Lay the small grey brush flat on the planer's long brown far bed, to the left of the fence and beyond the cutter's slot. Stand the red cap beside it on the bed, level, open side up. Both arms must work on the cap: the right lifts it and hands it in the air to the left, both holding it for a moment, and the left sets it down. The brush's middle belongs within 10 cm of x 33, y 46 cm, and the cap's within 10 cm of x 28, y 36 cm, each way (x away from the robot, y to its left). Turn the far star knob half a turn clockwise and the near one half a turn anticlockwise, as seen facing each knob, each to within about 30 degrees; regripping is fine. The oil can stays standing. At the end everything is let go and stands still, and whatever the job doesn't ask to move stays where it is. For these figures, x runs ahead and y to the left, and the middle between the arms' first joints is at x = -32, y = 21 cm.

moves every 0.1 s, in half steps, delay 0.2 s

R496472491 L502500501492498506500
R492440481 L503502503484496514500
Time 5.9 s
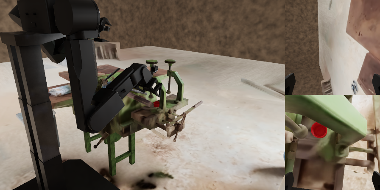C521 R516594491538583542576499435099e461589410 L451524581562533571479594474099e359546570

R493394478503498497500 L511488513478494519500e495370559
R502366478501496496500 L515492512471494525500e477296574
R518350480484478490500e929168448 L491490535482488539500
R510344484475472502500e849128516 L496494532477488533500
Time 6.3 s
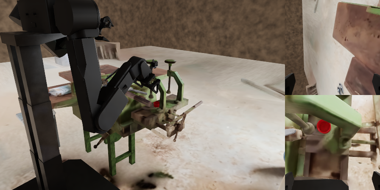C521 R514584489534584543572506431099e475581407 L454524578559551562471586457099e362534576

R521354485467472506500e726170536 L507504520474490530500
R539364485467474502500e630226524 L505506522472490530500e524384504
R554390514474470497500e562318516 L506500524472488530492e527396499
R557422550483464494500 L506500524476488529492
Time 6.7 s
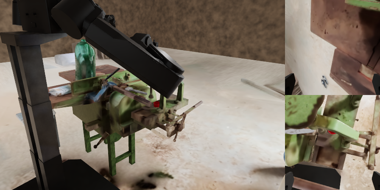C521 R513564491522589540583505445099e527539405 L454523580544572553456569442099e361503583

R552478569481462503500 L514512516474490528485
R558488585482458499500 L516518510470490529489e554430489
R565492593484458500500e514454580 L517516515472490528480
R568496594482458497500e512452590 L516518517474490528486
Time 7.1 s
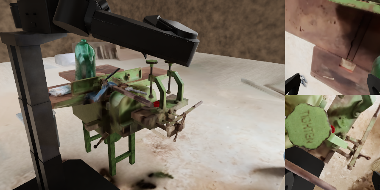C521 R520548497512595529596496473099e536514410 L455525580525590536448543427085e367485582

R573500591480458497494 L516526510473490526480e567450482
R567504594479456501494 L515522514479490526487
R568502594482458499495 L512510516485490519488
R573498593482458497500 L511514513488492513495e545474485
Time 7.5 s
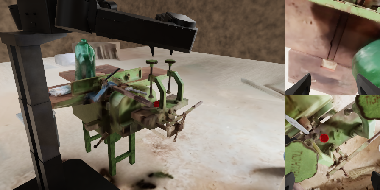C521 R530548515504598520599494513097e538506427 L457530579504599514445513418058e379474580

R571496587482462497500e463438643 L503506511496496507500e527468484
R568498582482468497500e443442657 L503496513
R561494561486478496500 L502494507
R552496547490486497500 Le514470485
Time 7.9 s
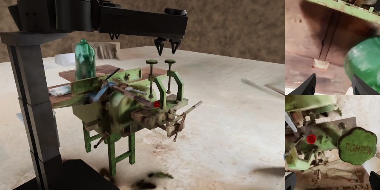C521 R539549535498600506584498554092e533497457 L459532580493600504448500415046e387468577

R536496522 Le514472485
R526492505499510498500 L498494508
R519488492
R516488494
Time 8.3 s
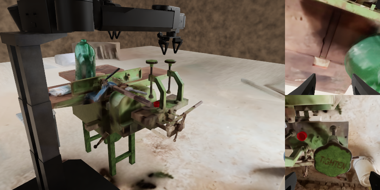C521 R544550544498600500577502564092e523493477 L459532581492600505448500415046e388465575

R512488495
R512490495
R509492496
R505496497
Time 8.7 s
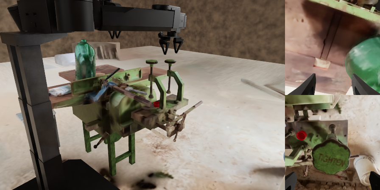C521 R545550544499600500578501563092e523493477 L459532581493600505448501415046e388465575

hold
hold
L502496499
hold
hold
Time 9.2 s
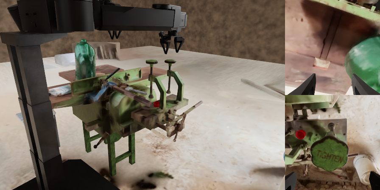C521 R546549543499600500578501562092e523492476 L459532581493600505448500415046e389464575

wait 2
R495524495
R490546489
R488574484
R479602486496496501500e505534497
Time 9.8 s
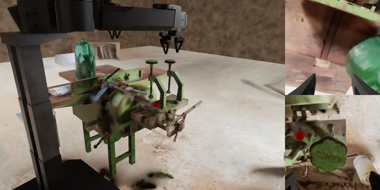C521 R547549543500600501579499561092e523493475 L459532581493600505448501415046e389464575

R477586492495496503500e496524507
R491556487492494498500
R492528498498496501495
R492522498498496501495
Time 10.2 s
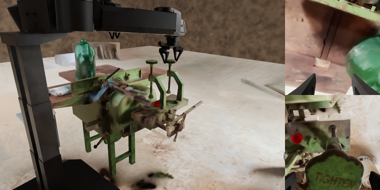C521 R546562542500600501579499562092e525496474 L459532581493600505448501415046e389464575

R492520498498500501490
R492518498498500501490
R490518499498498501490e493494511
R489518501498500501490e493494513
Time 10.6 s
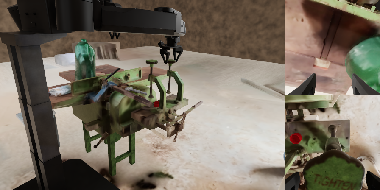C521 R546563541500600501578499562081e525496474 L459532581493600505448501415046e389464575

R499508498495504497490
R492496506500506500490
R491498504501518502490
R484500504503526503490
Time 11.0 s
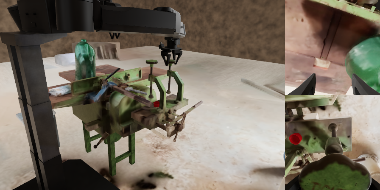C521 R547566540501600499581500559067e524496474 L459532581493600505448501415046e389464575

R484500504505538503495
R486500505503546503495e509484480
R488498505503554503495e508480484
R493498504502560499505
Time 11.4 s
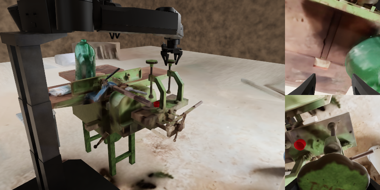C521 R546566540500600498593500536065e527496471 L459532581493600505448501415046e389464575

R492498506504566499500
R494498507504570499500
R496498507504574499500
R498498508504576499500
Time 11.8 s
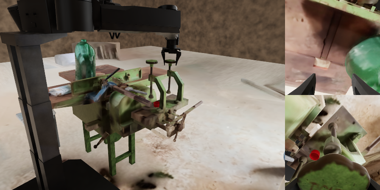C521 R545566540499600498599500486065e528495468 L459532581493600505448501415046e389464575

R502498507503576497500
R506498508503576497500e485490525
R508498508503570497500e485492527
R514496504500568494500
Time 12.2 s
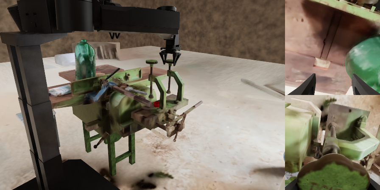C521 R544566541498600499575501434065e527496469 L459532581493600505448501415046e389464575

R515496504500562494500
R516498502499556496500
R518498501500548494500
R519498499500540494500
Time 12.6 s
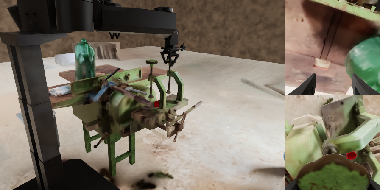C521 R543566541497600499542501409065e525496474 L459532581493600505448501415046e389464575

R519498497500528494500
R519498497500518494500
R517498496500510494535
R518498494500508494535
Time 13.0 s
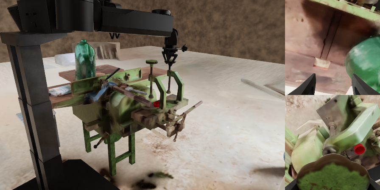C521 R543566542497600500515500401065e523498477 L459532581493600505448501415046e389464575

R514498495499502496523
R509500496499496496505
R510500492497478495500
R511500490497462495500e507474487
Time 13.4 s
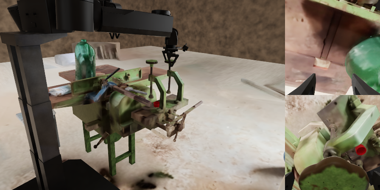C521 R544566543498600501513501401099e523498477 L459532581493600505448501415046e389464575

R518496486498440491500
R518490486500420492500
R514492485498412491500
R513498483498408491500
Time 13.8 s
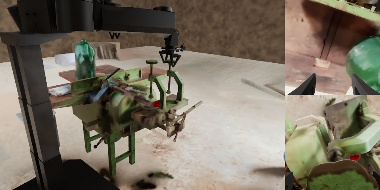C521 R543567543496600501542503409099e524496475 L459532581493600505448501415046e389464575

R511500488500422494495
R513498489499438496495
R517498492502470494491
R522496493502500494494
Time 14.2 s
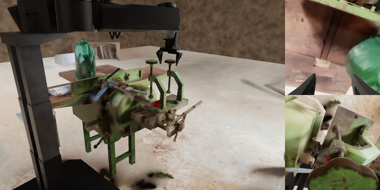C521 R542566542497600500593503462096e527493470 L459532581493600505448501415046e389464575

R520494493501504496500
R516494496
R517494498501504496500
R517496498501504496500
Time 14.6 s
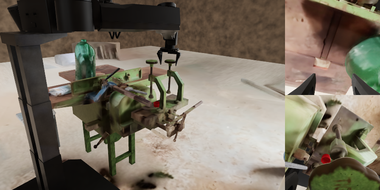C521 R542566542498600499595502470088e527493469 L459532581493600505448501415046e389464575

R513496499
R504500499
hold
hold
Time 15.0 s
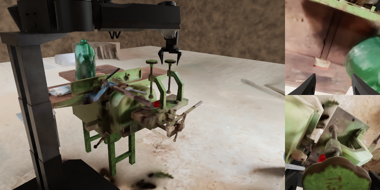C521 R544566541499600499595500469088e527492469 L459532581493600505448501415046e389464575

R502498499500500500495
R502498499500500500495
R502498501500500500490
R500500500500500500490
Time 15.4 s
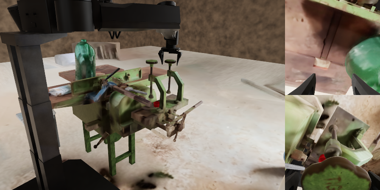C521 R544566541499600499595500469085e527492469 L459532581493600505448501415046e389464575

R498502499500500500490e494484507
R498502499500500500490e494480509
R502498501499506496490
R499496504501516498490
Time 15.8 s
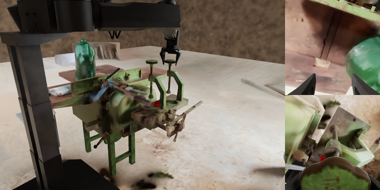C521 R545566541498600500595502468070e527491469 L459532581493600505448501415046e389464575

R499498504502532501490
R499498504502546501495
R501498504502558501495
R503498505502566499495
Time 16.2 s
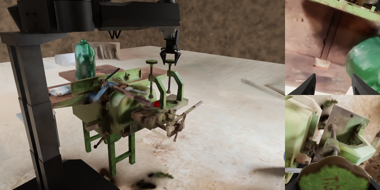C521 R544566541499600499588500452066e526490471 L459532581493600505448501415046e389464575

R505498503502568499505
R505498503502568501500
R508498502500562500500
R510498503500556500500
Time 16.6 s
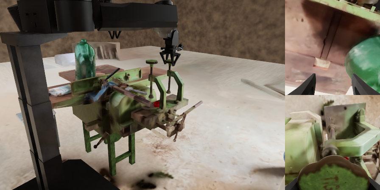C521 R544566542500600499555500417066e524491474 L459532581493600505448501415046e389464575

R512498501501540498500
R513498499502526499500e499518502
R511498499502516499523e503516497
R511498499502508501523
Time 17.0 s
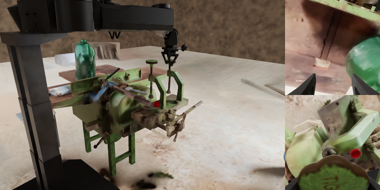C521 R543566542499600499525499403066e522494478 L459532581493600505448501415046e389464575

R507502496500502500514
R505504497
R503504497
R503504497
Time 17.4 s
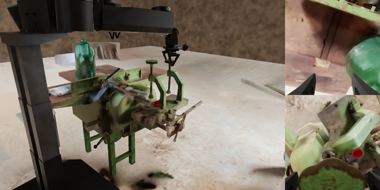C521 R545566542499600500520500402087e522495477 L459532581493600505448501415046e389464575

hold
hold
hold
hold
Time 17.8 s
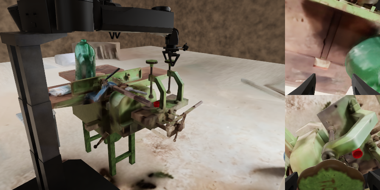C521 R545566542499600500520500402087e523495477 L459532581493600505448501415046e389464575

hold
R500470500
R500442500
R495412497501496498500
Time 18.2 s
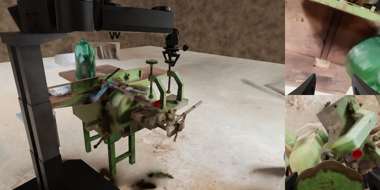C521 R545566542499600500520500402087e523494477 L459532581493600505448501415046e389464575

R480406491501490498500
R448440462501476498500
R422474434500464500500
R401496419499456504500
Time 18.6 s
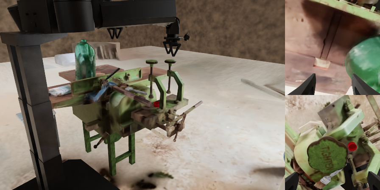C521 R545551540500600500520500402087e523485475 L459532581493600505448501415046e389464575

R393496420499454502500
R392486431499454502500
R399484435501458502500
R425488447502468501500
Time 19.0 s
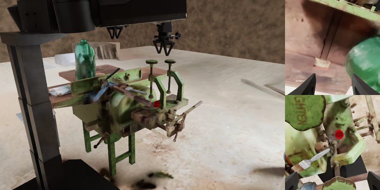C521 R532548525500600499541499409087e531481457 L459532581493600505448501415046e389464575

R443492458500476500500
R468494481500486500500
R483496495502492501500
R492498500
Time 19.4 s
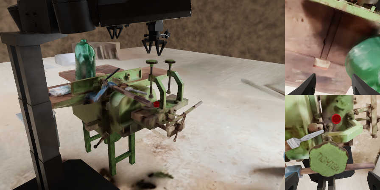C521 R518546514500600499558499419087e533480448 L459532581493600505448501415046e389464575

R492498500
R492500500
R492500500
R494500500
R496502499
hold
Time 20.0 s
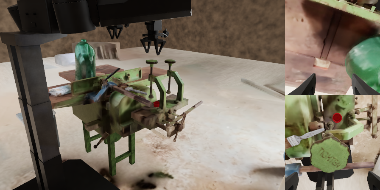C521 R517545513500600500561500420087e533479448 L459532581493600505448501415046e389464575

hold
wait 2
R499520502
R500542506
R497568503
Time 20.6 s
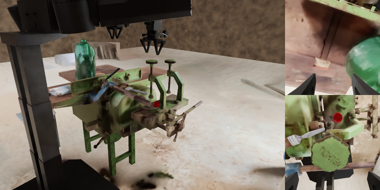C521 R516545514500600501561500421087e533480448 L459532581493600505448501415046e389464575

R497578503
R500558506
R502536507
R504514509501502498495
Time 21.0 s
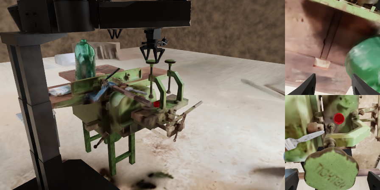C521 R516557513499600500561500421087e535488449 L459532581493600505448501415046e389464575

R502506509501502498495
R500504508501500498490
R500504508500500500490
R500504508500498500490
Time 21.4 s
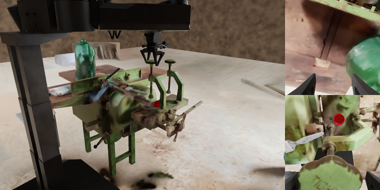C521 R516559513499600500561500420081e535491449 L459532581493600505448501415046e389464575

R500504508501500498490
R501504504499496498490
R502504501498490499490
R502502501500478500495
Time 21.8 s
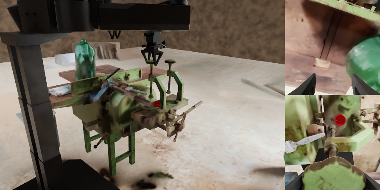C521 R516559514500600500561501421067e535491450 L459532581493600505448501415046e389464575

R502502501501468498495
R502502501501456498495
R502502501501448498505
R502502501501440498500
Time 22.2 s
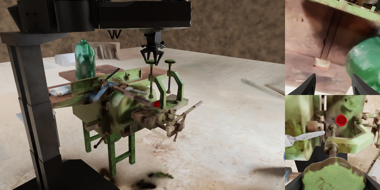C521 R516560514498600500571501429067e535488449 L459532581493600505448501415046e389464575

R502502501501434498500
R502502501501430498500
R502502501501426498500
R502502501499424498500
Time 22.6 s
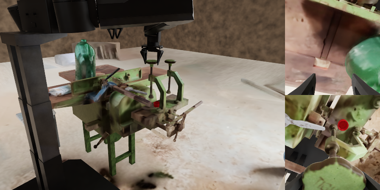C521 R516560514499600500597501474067e535483445 L459532581493600505448501415046e389464575

R501502502499422498500
R503502503501424498500
R503502503501426498500
R503502503501430498500
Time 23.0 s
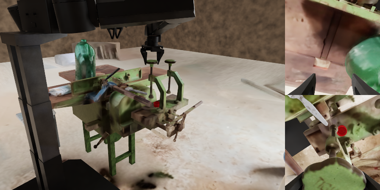C521 R516560514499600500594501533067e535482444 L459532581493600505448501415046e389464575

R503502503499434498500
R503500503499442498500
R503500503499448498500
R501500504501458498500
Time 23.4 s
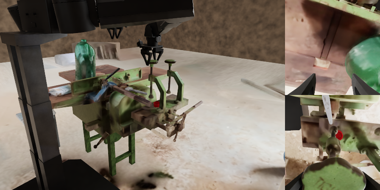C521 R516560514499600501565500576067e534481446 L459532581493600505448501415046e389464575

R499502502500468500500
R499502502500478500500
R499502502500486500500
R499502502500492500533
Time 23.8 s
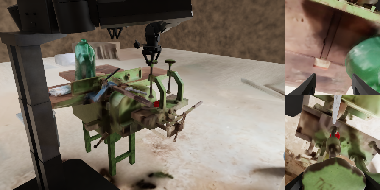C521 R516560514500600500539500592067e533482449 L459532581493600505448501415046e389464575

R499502502500498500533
R499502502498502499522
R499500502498504499500
R498500501500522500500
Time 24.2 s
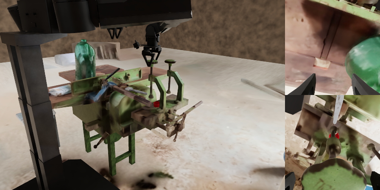C521 R516560515500600500535500594097e533482449 L459532581493600505448501415046e389464575

R501500498500540500500
R499498489498562501500
R501494488498580499500
R504492485499588498500e507498465
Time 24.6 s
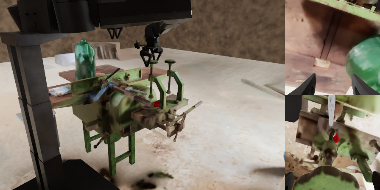C521 R516561517499600501550500587099e533482450 L459532581493600505448501415046e389464575

R495494486500590500500e508504471
R489494487499574502495
R483498487499562504495
R484502490499532504491
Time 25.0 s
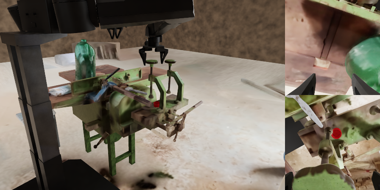C521 R519560517502600501594498534099e534482445 L459532581493600505448501415046e389464575

R486502490497502503494
R494502492
R496502493
R496500493
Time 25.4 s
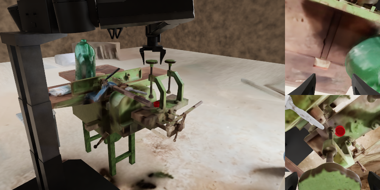C521 R517560516501600501600499508088e535482445 L459532581493600505448501415046e389464575

R496500493
R495502495
R499500496
R499500496
hold
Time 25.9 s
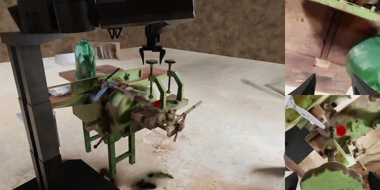C521 R516560515501600500600499509088e535482445 L459532581493600505448501415046e389464575

hold
hold
R500500500500502500495
R500500500500502500495
R500500500502500501490
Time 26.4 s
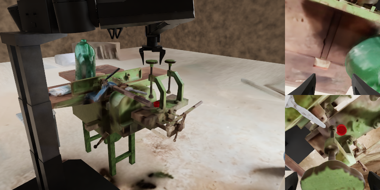C521 R516560515500600500600500508087e535482444 L459532581493600505448501415046e389464575

R500500500502500501490e495482505
R500500500500500500490e494478509
R508494500497498495490
R502490509502490499490
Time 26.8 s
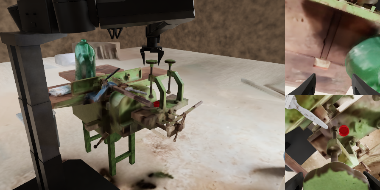C521 R516561514498600500600502507073e535482444 L459532581493600505448501415046e389464575

R499494510502484499490
R502494509502470499490
R502494509502454499495
R502494509502444499495
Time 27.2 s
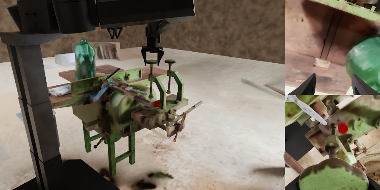C521 R516561513499600498599501513066e534481444 L459532581493600505448501415046e389464575

R500494508502438501495
R500494508502436501505
R498494508502434501500
R498494508502442501500
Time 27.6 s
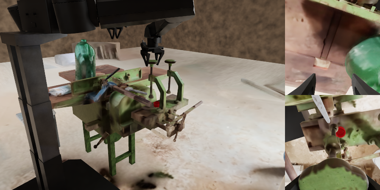C521 R517561514500600499585501552066e534481445 L459532581493600505448501415046e389464575

R496494507499452502500
R497494505499466502500
R494494507501478502500e500508506
R495494505501490504523e501508502
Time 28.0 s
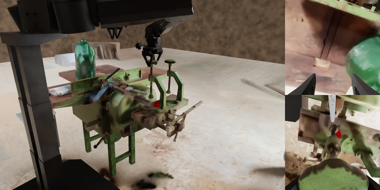C521 R517561514501600499553500585066e533481448 L459532581493600505448501415046e389464575

R494494507501498504523
R498498501499500504514
hold
hold
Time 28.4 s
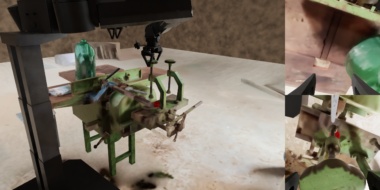C521 R517560514501600500545500589086e533482449 L459532581493600505448501415046e389464575

hold
hold
hold
hold
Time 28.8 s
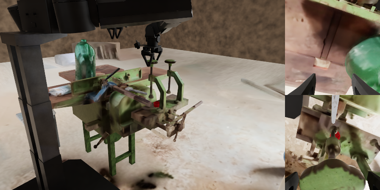C521 R516560515500600500546500589087e533482449 L459532581493600505448501415046e389464575

hold
hold
hold
hold
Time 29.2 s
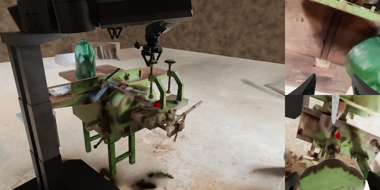C521 R517560515500600499546501589087e533481449 L459532581493600505448501415046e389464575

R499478502 L516504502504514491500
R499458502 L532508504511528480500
R505432503 L550512499514540471500
R506424502 L559520495515552465500e499526512
R518442503507500506495 L557528488510554468500e495542517
R530462506509502515495 L552524491514554471500
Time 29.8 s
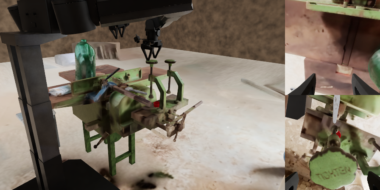C521 R516551515498600499546502589087e532476448 L468532584514597517431522432046e388466575

R547490504512506524490 L552528483513554474500
R563504504515508531492 L543532476511556480500
R571522498514510535490 L540532473514558487500
R572530500514512533491 L537534468514556493500
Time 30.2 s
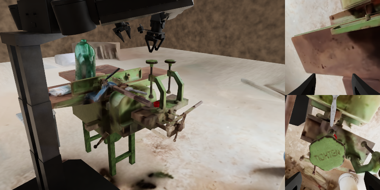C521 R519542516485599506542501591077e532474446 L481535583542589520416546471046e389474578

R565528503514512533490 L537536460518560501500
R561532503512512532491 L534542449521562507500
R551544503509510529490 L527546451525562515500e547492485
R535554507508508527494 L518548455528560518500e553482481
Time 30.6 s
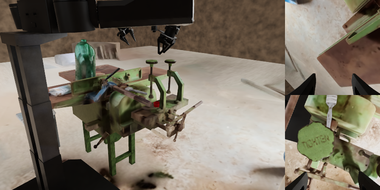C521 R529545517465592514542502591063e535485444 L488539581553584513415552510046e391480579

R514550504505500522500e491500535 L521538452527560515500
R501552511506500518500 L516540455530562520500
R494580500500500515500 L512544454526562519500
R483602494497502518500 L510546453524564519500
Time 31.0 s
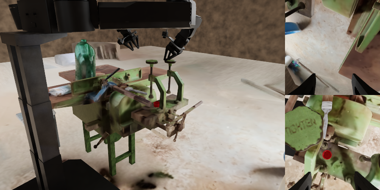C521 R536554518447582523546505589054e535489449 L495548571548587507429534561046e403476575

R481594495494502515500e491538535 L504548453520562520500
R486584496494500509500e487526542 L504546452518562517500e539512483
R492580490491498504500 L506544452516562517500e534524488
R494578490493498504500 L503552449510560519500
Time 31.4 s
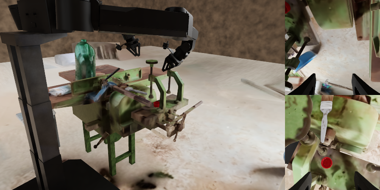C521 R534568519440576524546508589054e534497453 L497556561540592501459516590046e412473570

R489582487490500506500 L502562443510562519500
R489580487489500503500 L500562446511562520500e543544486
R492572490491498502500e478534544 L499558450511562521500e538556489
R492566490491498502500e476532543 L501560442503560519500
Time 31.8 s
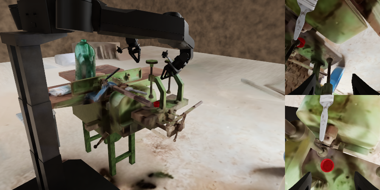C521 R533580519436574522544512589054e531503461 L498564550529596496507502600046e421475566

R493554488489498501500 L508550444506556516500
R495546488492500500500 L508544454509552515500
R499534487 L504542470507540512500e528554489
R501520488 L499538479505526512500e513562499
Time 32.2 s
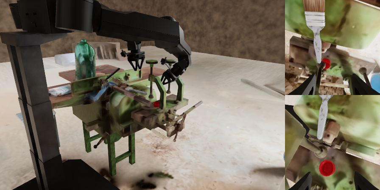C521 R531590519434573518543516589054e527507469 L497573538512599493553499585046e430482561

R499516489 L502524478493508504500
R497516489 L504506499
R496514491 L503502505
R496514491
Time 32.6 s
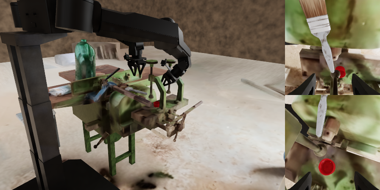C521 R531592519435574518543517588054e527509470 L497580533503600496571501571046e434491559

R496512491
R497508495
hold
hold
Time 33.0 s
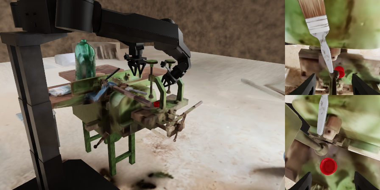C521 R531594518435574516543518588054e527510470 L497580533503600496570501571046e434491559

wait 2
L501526490498494501500e514506487
L502582469497482503500e544518458
L496626460501474504500e568530429
L486616467505484505500e560532435
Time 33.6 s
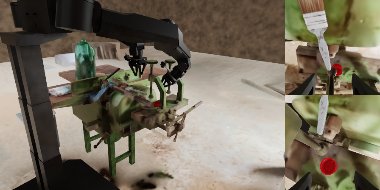C521 R531594518435574516543518588054e527510470 L499582532506600494566501575046e436491557

L482560489507496506500e527520468
L494514507
L500498508
L498498506
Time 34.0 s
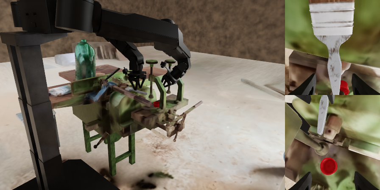C521 R531594518435574516543518588054e527510470 L498600526504600496559501581046e445496547

L498498506
L499498504
L499498504
L499498504
L499498504
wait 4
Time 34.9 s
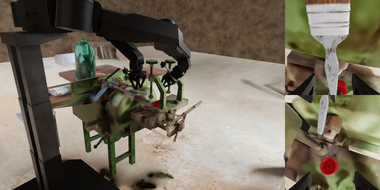C521 R531594518435574516543518588054e527510470 L498599527504600497558500581046e445496547

hold
L499508498498496499500
L499518496500492500500
L496526493e487542517
L493530486e484554523
L493532480489496501500
L498520491
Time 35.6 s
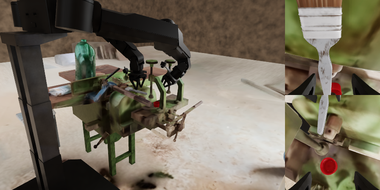C521 R531594518435574516543518588054e527510470 L499600529505600501557496582046e444497548

L502510499498500499460
L501508496500500500460e491522510
L497508495500500500470e491522510
L495512486494498500485
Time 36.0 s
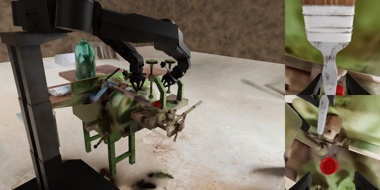C521 R531594518435574516543518588054e527510470 L498603528505600498556499583023e443502550

L494510490496500501486
L494510492499500502486
L496510493
L496508493
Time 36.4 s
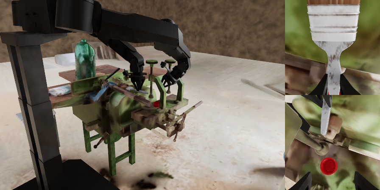C521 R531594518435574516543518588054e527510470 L499602528506600497555499584015e442503552

L496506493
L497506495
L497506495
L497506497
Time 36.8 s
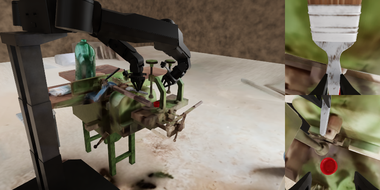C521 R531594518435574516543518588054e527510470 L498603527505600497555500584015e441504552

L497506497
hold
hold
hold
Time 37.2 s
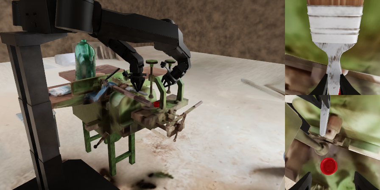C521 R531594518435574516543518588054e527510470 L498603527505600497555500584015e441504552

L499478504500506500490
L500456508499510502490
L515414531502516499490e474460528
L534376560503520495490e466444537
L555360584501514490490
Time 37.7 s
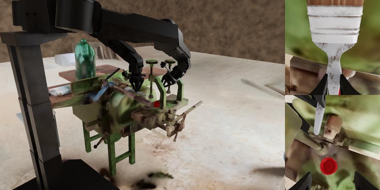C521 R531594518435574516543518588054e527510470 L496602525500600495561503579015e441503552

L565366601504510491490
L565382614506502491490
L568396621507494489490e506470491
L542410618506492491490e493478504
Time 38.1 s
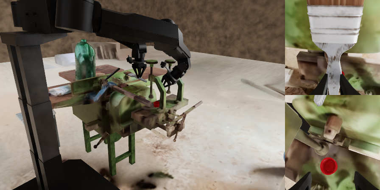C521 R531594518435574516543518588054e527510470 L500583538499600494572505569015e437495556

L517422608503490490490
L468440607504492493490
L437446616506490493490
L414446618505492495490
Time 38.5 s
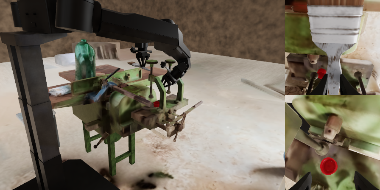C521 R531594518435574516543518588054e527510470 L505572554500600494572504569015e437493556

L414454600503498495490
L419470590502500494490
L420480595
L429486599503494497490
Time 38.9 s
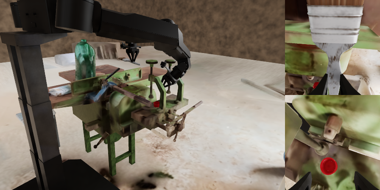C521 R531594518435574516543518588054e527510470 L486569577502600495569502572015e420489569

L436492595503492497490
L455492579503494495490
L464494561501494496490
L489484534503494497490
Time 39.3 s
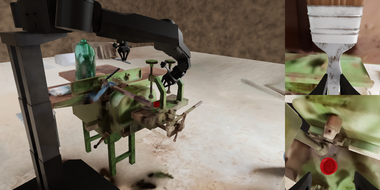C521 R531594518435574516543518588054e527510470 L471571593502600496569502572015e409490575

L506476518503496495490
L510474509
L508476510
L507476512
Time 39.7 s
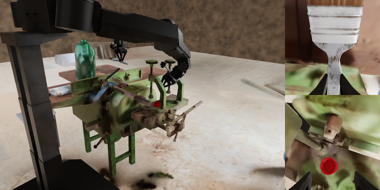C521 R531594518435574516543518588054e527510470 L467572598502600495568502574015e407491576

L506476510
L506480510
L504482507
L505484505
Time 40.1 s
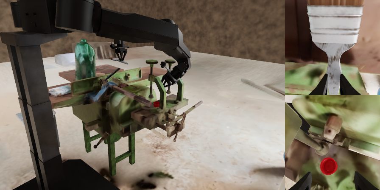C521 R531594518435574516543518588054e527510470 L468572598502600495568502574015e407491576

L503490505
hold
hold
hold
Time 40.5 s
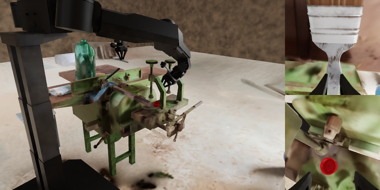C521 R531594518435574516543518588054e527510470 L468570599504600496567500574015e407490576

L500512500e507504498
L502540499498496501490e522516493
L500576500498496506490e543532484
L501608496498498508490e562548475
L503630482498500508490e573564467
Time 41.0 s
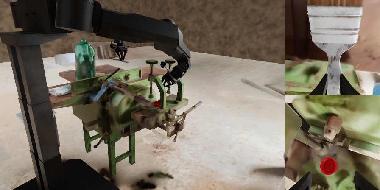C521 R531594518435574516543518588054e527510470 L468572601506600495565500576015e408491576

L499624489502502507490e569566464
L495600497505506505490e559558464
L501574498505506503490e548548467
L501550496503506505490e533536476
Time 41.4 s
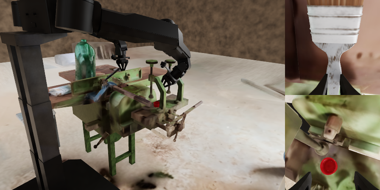C521 R531594518435574516543518588054e527510470 L469593600506600494565501576015e419500571

L502528492e518522486
L504514491
L505508489
L505508489
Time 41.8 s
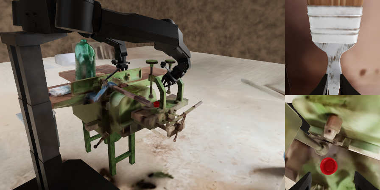C521 R531594518435574516543518588054e527510470 L469601601504600496566500575015e424506567

L505508489
L505510489
L504508486
L500508492
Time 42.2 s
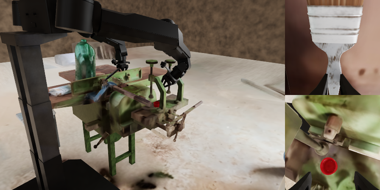C521 R531594518435574516543518588054e527510470 L469601601505600496566500575015e424506567

L497506495
L497506497
L499504496
hold
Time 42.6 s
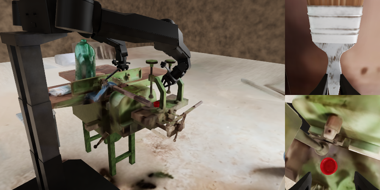C521 R531594518435574516543518588054e527510470 L470601600504600496566500575015e425506567

hold
R498512499498500501500 L500498500500500500528
R494526500496500501500 L500498500500500500528
R492550500492498498500 L500498500500500500523
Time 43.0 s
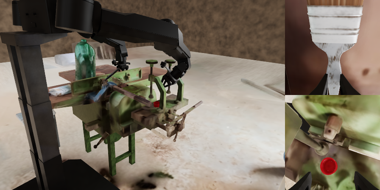C521 R531594518435574517543518588054e526511470 L469602600504600496566501575017e425507567

R488558499494496500500 L500498500500500500505e480506513
R494562498497494497500 L500476500501500498505e465490524
R503558495500492494500 L509458490494494492505
R504548491500492492500 L483430510503502505509
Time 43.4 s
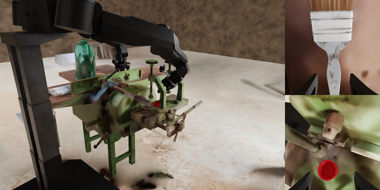C521 R529602518433573513540521589054e522516475 L470601599503600496567501574042e424506567

R503542490502490494500e487534503 L496396514504500499507
R498530491503488497500 L500392515505502497509e442440532
R484526504506494502500 L496406507502504499506e443456527
R485514502504492501500 L498436501501500496505
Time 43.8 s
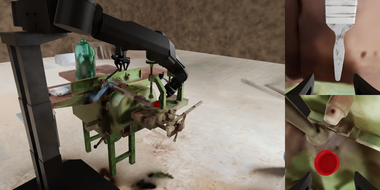C521 R530611515436577508534519592054e518523478 L469588598502600495566502575051e417498572

R487510501502492501500 L495452505
R490508499 L497464510
R492506498 L496478515
R492506500 L493490513
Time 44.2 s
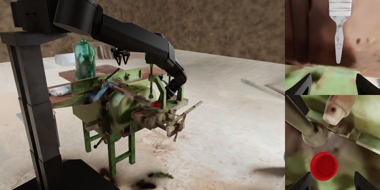C521 R529614516436576508530516594054e518525478 L469578597504600494567502575056e411493575

R494504500 L492492514
R496502501 L495490513
R496502501 L494490515
R496504501 L495492511
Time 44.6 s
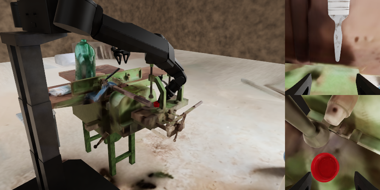C521 R528614515436576508530516594054e518526478 L469577597504600495567501574056e410492575

R496502501 L498494508
L501494504
L501496502
hold
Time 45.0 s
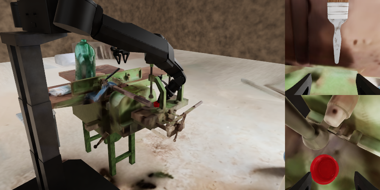C521 R528614516435576507529516594054e517526478 L468576598504600496567501575056e410492575

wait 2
R497504495500496500500
R496506493502492501500
R494510490502488501500
R493512488502486501500
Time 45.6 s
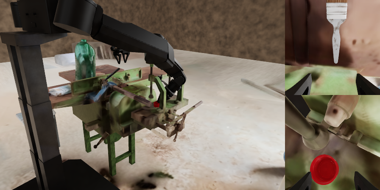C521 R528615516436576507528515595054e517526478 L468576599504600496567500575056e409491575

R493518486498488499500
R491520485498490499500
R493522486496496499500e498518493
R491520485
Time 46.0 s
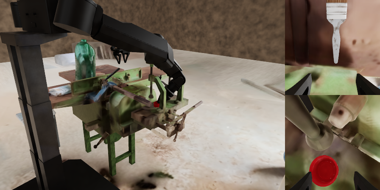C521 R527615516435576504519512597053e517526479 L468576599504600496567500575056e409491575

R490518489499504504495
R493518488499502504495
R493518486499502504492
R495518486498502501492
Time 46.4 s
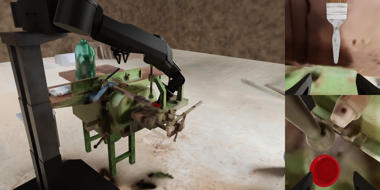C521 R527616516436577501517513598050e516527479 L468576599504600496567500575056e409491575

R495518488498502501492
R495518488498500499492
R495520488498500499492
R497518489498500499492
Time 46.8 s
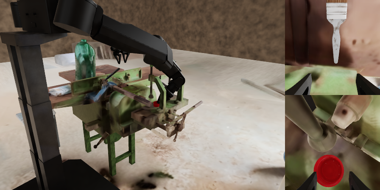C521 R527616515435576501518513598039e517527479 L468576599504600496567500575056e409491575

R496518491498500499492
R496518493501500498492
R496518493499500498495
R496518491498498499495
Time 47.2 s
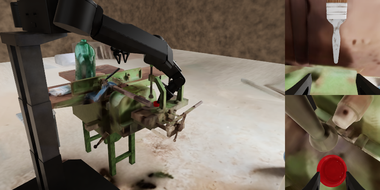C521 R527616515435576502518514597032e517527478 L468576599504600496567500575056e409491575

R496518491498498499506
R494520490
R495518488498500499506
R495518488
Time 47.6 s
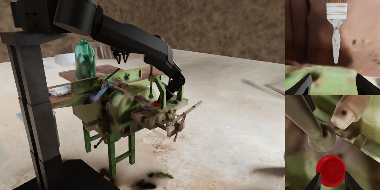C521 R527616515434575502518513598029e517527478 L468576599504600496567500575056e409491575

R495518488
R495518488
R495518486
R497518487
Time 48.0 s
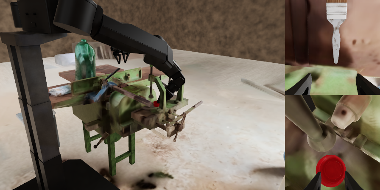C521 R527616516435576502518513598029e517527478 L468576599504600496567500575056e409491575

R495518488
R495518488
R497518487
R497518487
R495518486
R498514491498504499514
R500512494498508499500
R503510497498512499496
R508508502500516500492
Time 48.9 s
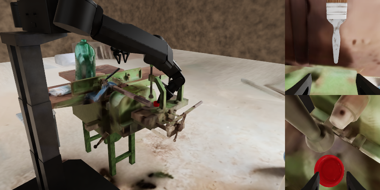C521 R527616516435576503519512597037e517527478 L468576599504600496567500575056e409491575

R513508507502520501493
R519508505502524499500
R516508508503522497500
R515508506505520497500
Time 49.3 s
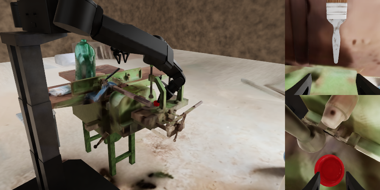C521 R528615518435576510529513595032e517527478 L468576599504600496567500575057e409491575

R513508499504514499500
R510508492502506499500
R508498492501504498505
R507488489501502498505
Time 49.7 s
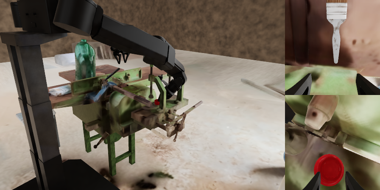C521 R529615521438576519539509592031e519527476 L468576599504600496567500575057e409491575

R505484489502498499525
R504482493502498499523
R504482501504500499512
R504480509
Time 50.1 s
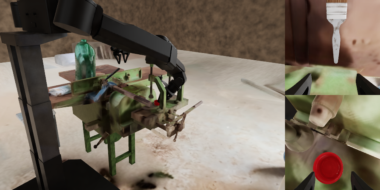C521 R529615519440578517538509592050e521526472 L468576599504600496567500575057e409491575

R508482508
R508482508
R508482508
R508482508
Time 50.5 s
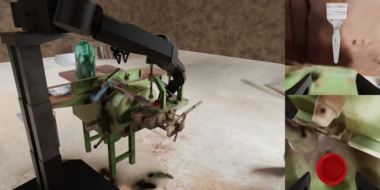C521 R528615518440578517537508592057e523525470 L468576599504600496567500575057e409491575

R509486506
R509492504
R506496500
R504498499
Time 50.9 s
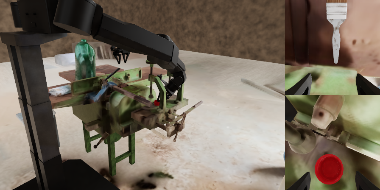C521 R529614519440578519538507592057e523525470 L468576599504600496567500575057e409491575

R504498499
hold
hold
hold
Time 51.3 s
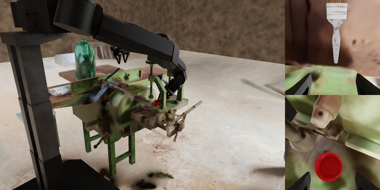C521 R529613519440577519538507592057e524524469 L468576599504600496567500575057e409491575

R494504498502494499500
R488508497504486499500
R487516493502486499500
R490526489501488498500
R488528491498492499496
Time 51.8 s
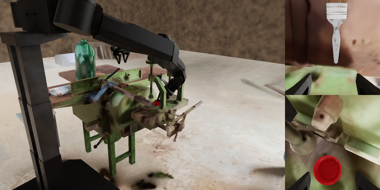C521 R528613520439577519534504594057e524524469 L468576599504600496567500575057e409491575

R490532489496496499500
R487532493496498499494
R488530489494498500500
R490522491
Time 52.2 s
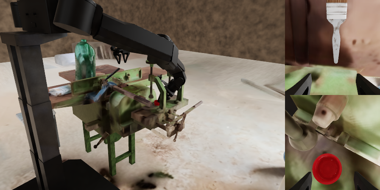C521 R529615520439577519531501595052e523525470 L468576599504600496567500575057e409491575

R494522492
R492518492
R492520490
R490520489
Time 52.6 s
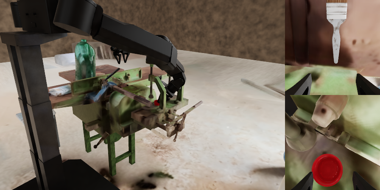C521 R529616520439577518530502595050e522526472 L468576599504600496567500575057e409491575

R490520489
R489514493
R495506497
hold
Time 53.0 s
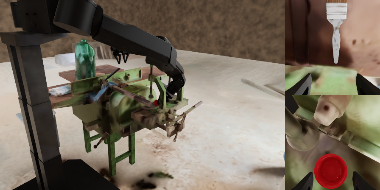C521 R528617519439577517530503595050e521527472 L468576599504600496567500575057e409491575

hold
R498502499
R498504499
R498504499500500500495
R498504501500500500495
R498502499500500500492
R500502500500500500492
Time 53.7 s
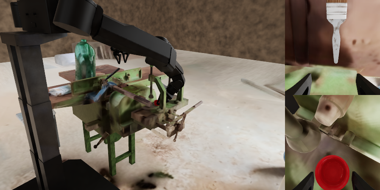C521 R527618518438577516530504595047e521528472 L468576599504600496567500575057e409491575

R500500500500500500492
R500502500500500500492
R500500500500500500492
R500502500500500500495
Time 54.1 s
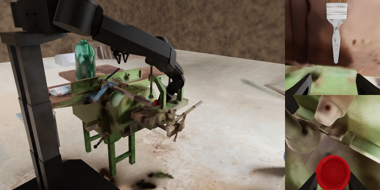C521 R527618519439577516530503595038e521528472 L468576599504600496567500575057e409491575

R500500500500500500506
R504488499496506501500 L500476500
R506472500495510503500 L499454498
R515446506495514503500 L500426494499500496500e466464510
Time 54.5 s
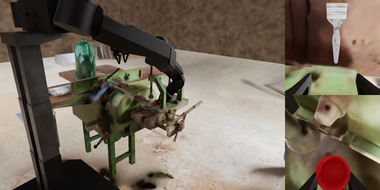C521 R527618518438577516530504595037e521527472 L468576599503600496567501575057e409491575

R521424507496516507500 L494418492499498496500e454460511
R532396512501514504500 L500432477498490485500
R529382509503512503500 L507444465501486482500
R523372508507510504500 L503458439496486476500
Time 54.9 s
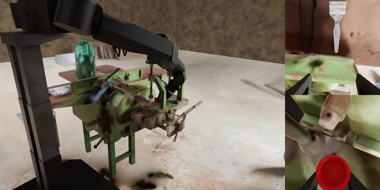C521 R528611517438577515538514591037e524523469 L469562598506600497564498577057e403484577

R521368507510508503500 L507468432496484474500
R520358511513502499500 L506476421495484472500
R519352513515500498500 L511476418498482468500
R516346519516498494500 L508478415498484468500
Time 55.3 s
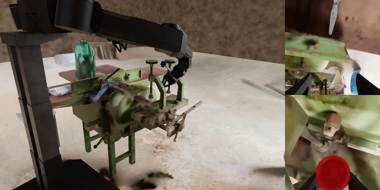C521 R532590516438576519545515588037e531511459 L472553590525597501548487586057e390479579

R514348518516496494500e508404471 L506478415497484470500
R503360530516490494500e497398495 L510480416497482470500
R503378530510486484500 L510486416497484470500
R473410555515476489500 L510498420494488476500
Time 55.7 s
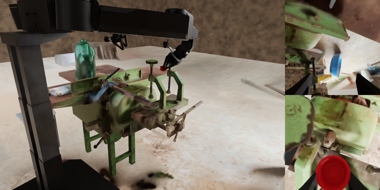C521 R534563519439575525544507589037e534497453 L476546579547588509526476594057e380480581

R444432579519466492500 L510504428495488480500
R419454597517462492500e452446589 L522504446496490484500
R418464603519462490500e445454593 L533506445497496489500
R423478598517472492500 L546512458498498493500
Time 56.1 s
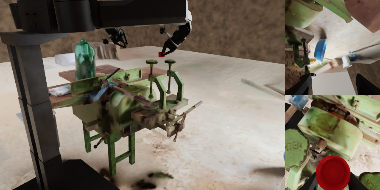C521 R532549528440576524533496594037e531485459 L479542570560578517508473596057e378483582

R427488597517478492500 L549516469
R431492592516484496500 L549518486
R429502589515488498500 L549516502
R443506568512492501500 L537516501
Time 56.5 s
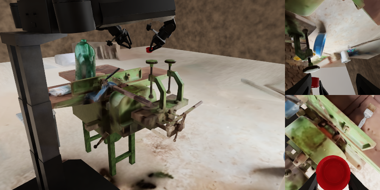C521 R513545551440577520508482598037e520480477 L488542562565574518504473596057e387485581

R461504546508494502500 L527518499
R486496523 L513516497
R504492509 L505514495
R504492501 L502514494
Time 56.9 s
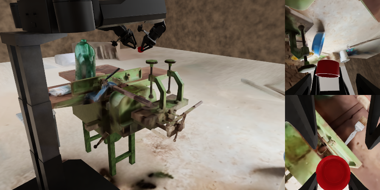C521 R502547563439576520501475597037e512483487 L494542563565573519504472596057e393486580

R504494501 L502514494
R502494501 L502512494
R502494501 L501506496
R502494501
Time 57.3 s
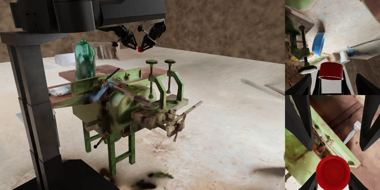C521 R502547563439576521502475597037e512483488 L495543563565574518504473596057e394487580

R501494502
R499494502
R502496501
R502496501
hold
L506502500
L513502499
L519506499501500498495
L523506500501500498495
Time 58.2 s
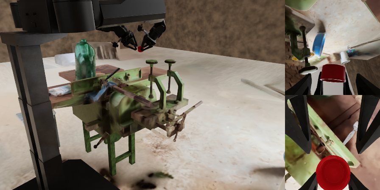C521 R502547563439576521502474597037e512483488 L495544562565574518504474596057e395487580

L518508503500500500495
L514502504
L505500505500498500495
L501500502500498500492
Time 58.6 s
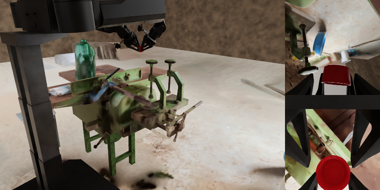C521 R502547563439576521502474597037e512483488 L499545562565574517504474597051e398488579

L500500500500500500492
L500500500500500500492
L500500500500500500492
L500500500500500500492
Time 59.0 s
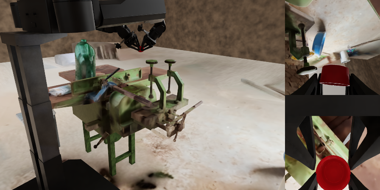C521 R502547563439576521502474597037e512483488 L500545562565574518503474597040e399488579

L500500500500500500492
L501500498500500500495
L500500500500500500495
L501500498500502500506
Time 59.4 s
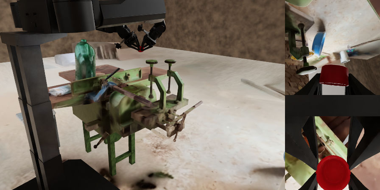C521 R502547563439576521502474597037e512483488 L500545562565574518503474597036e399488579

hold
hold
hold
R500500500500500500519
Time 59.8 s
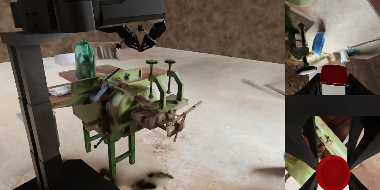C521 R502546563439576521502474597037e512483488 L500545562565574518503474597036e399488579

R500500500500500500519
R500500500500500500512
hold
hold
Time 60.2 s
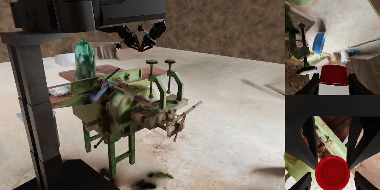C521 R502547563439576521502474597055e512483488 L500545562565574517504474597036e399488579

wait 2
R519494497 L477500502
R540490496 L456500501
R568486485 L436502523496488501500
R574480476499504496500 L430504548493474502500
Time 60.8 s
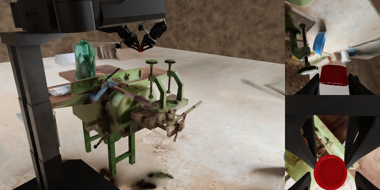C521 R503545563437574521501474597055e512482488 L498545561565574517504475597036e398488579

R570478460 L439508569486460505500
R574478445499504496500 L450510580483452504500
R568480437 L460506591485446502500
R551482441 L457506602484442504500
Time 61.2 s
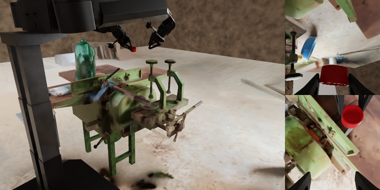C521 R516541558438575522502474596055e513480486 L487547571559577525484481597036e389489581

R529490458 L458506605483444504500
R519494468 L458504607483442504500
R506500483 L455506608484440504500
R501502490 L458506607485442502500
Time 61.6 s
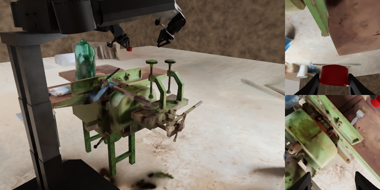C521 R526538549438575523504473596055e519476478 L481548585547582533453491588036e386491582

R497504495 L462506598485446502500
R497504497 L464506592484448504500
R499502496 L476504568489462503500
R499502496 L484500552494472500500
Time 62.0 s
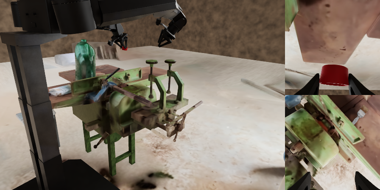C521 R527537547438575523503473596055e519476476 L471550607527588538420499560036e386493582

L491500527496484501500
L497498512498494499500
hold
hold
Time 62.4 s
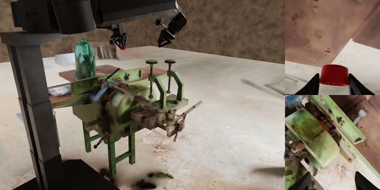C521 R527537547438576522502474597055e519476476 L468551616520590538411500546036e389493582

hold
L502504501e502500499
L507516498e509502498
L510532494e517504496
L515552489499502504500e528506495
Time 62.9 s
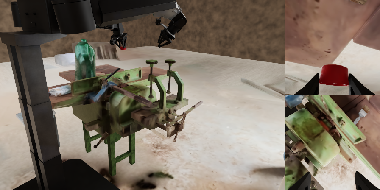C521 R527537547438576522502474597055e519476476 L469551615521590537411501546036e389493582

L516568488497502505500e535508493
L515578489e542510490
L513582491e544512489
L511586490501496502500e547514485
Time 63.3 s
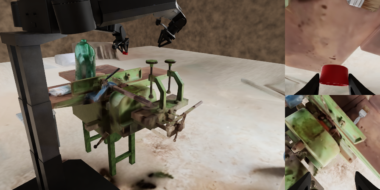C521 R527537547439576522502474597055e519476476 L473561612522591535411503546036e395494581

L506588491503492503500e552516484
L503584497508490502500e555516481
L502580499508488500500e553516479
L497572505512488501500e551518478
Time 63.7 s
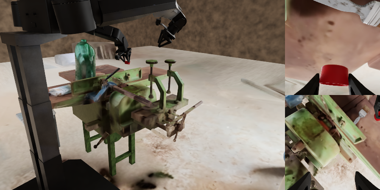C521 R527537547439576522502474597055e519476476 L477578609521591536410504543036e404496578

L493564511514486502500e550518476
L490556514514484502500e548518475
L491544518518484501500e546518475
L489534520519484499500e539516477
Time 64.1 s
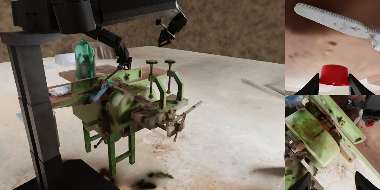C521 R527537547439576522502474597055e519476476 L477592608519588544406504533036e414500573

L489526520519486499500e535514478
L488520522518488501500e530514479
L489514518516490502500e525512482
L493508513512492501500e518508486
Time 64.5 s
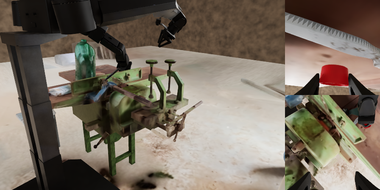C521 R527537547439576522502474597055e519476476 L476599610515583554403503523036e421502569

L496504509506496502500e510506492
L496502507e505502497
L497500505
L497500505
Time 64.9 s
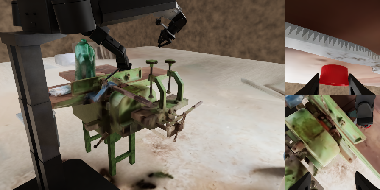C521 R527537547439576522502474597055e519476476 L475601612512578561402501517036e425504567

hold
L499500504
hold
hold
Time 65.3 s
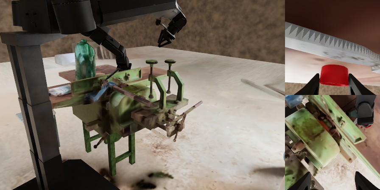C521 R527537547439576522502474597055e519476476 L475601613511578561402501517036e425504567

L500500500500500500518
L499500502500500500518
L499500502500500500512
hold
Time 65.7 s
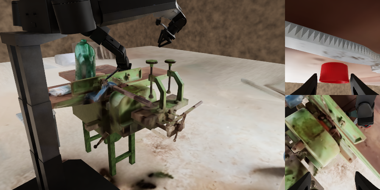C521 R527537547439576522502474597055e519476476 L475601613511578562402501517042e425504566

hold
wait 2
L499484496
L500466494
L498426485
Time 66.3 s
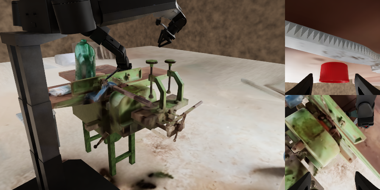C521 R527537547439576522502474597055e519476476 L474601613511578562401501517053e425503567

L497386489e441430536
L497366489e425426542
L494382476496498491500
L497410472
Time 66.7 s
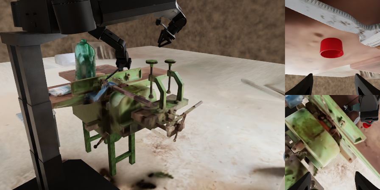C521 R527537547439576522502474597055e519476476 L473587610509577563402498517053e421495569

L501428482
L498460493e472488511
L498480501e479504511
L496496501
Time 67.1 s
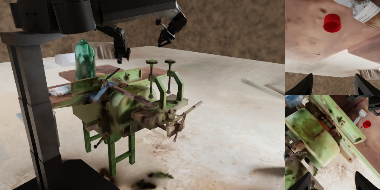C521 R527537547439576522502474597055e519476476 L473571606511577563402499518053e413486573

L490508497
L490506499
L489502501
L493502502
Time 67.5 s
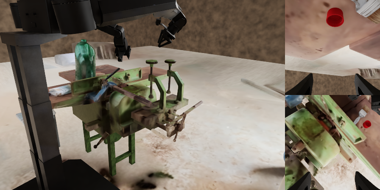C521 R527537547439576522502474597055e519476476 L474569606512577563402501518053e411486574

hold
hold
hold
hold
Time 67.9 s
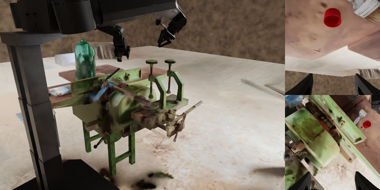C521 R527537547439576522502474597055e519476476 L472569607512577563402501517053e410486574

hold
hold
hold
hold
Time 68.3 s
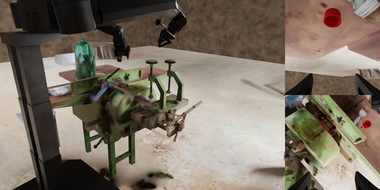C521 R527537547439576522502474597055e519476476 L472569607512577563402501517053e410486574

hold
hold
hold
hold
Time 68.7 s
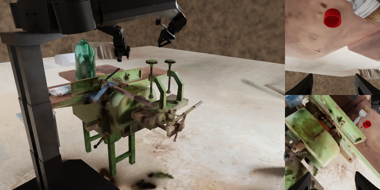C521 R527537547439576522502474597055e519476476 L472570607512577563402501517053e410486574

hold
hold
hold
hold
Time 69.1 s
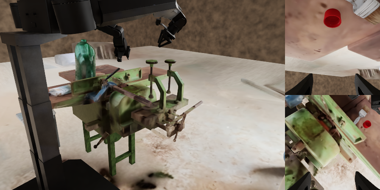C521 R527537547439576522502474597055e519476476 L472570607512577563402501517053e410486574

done
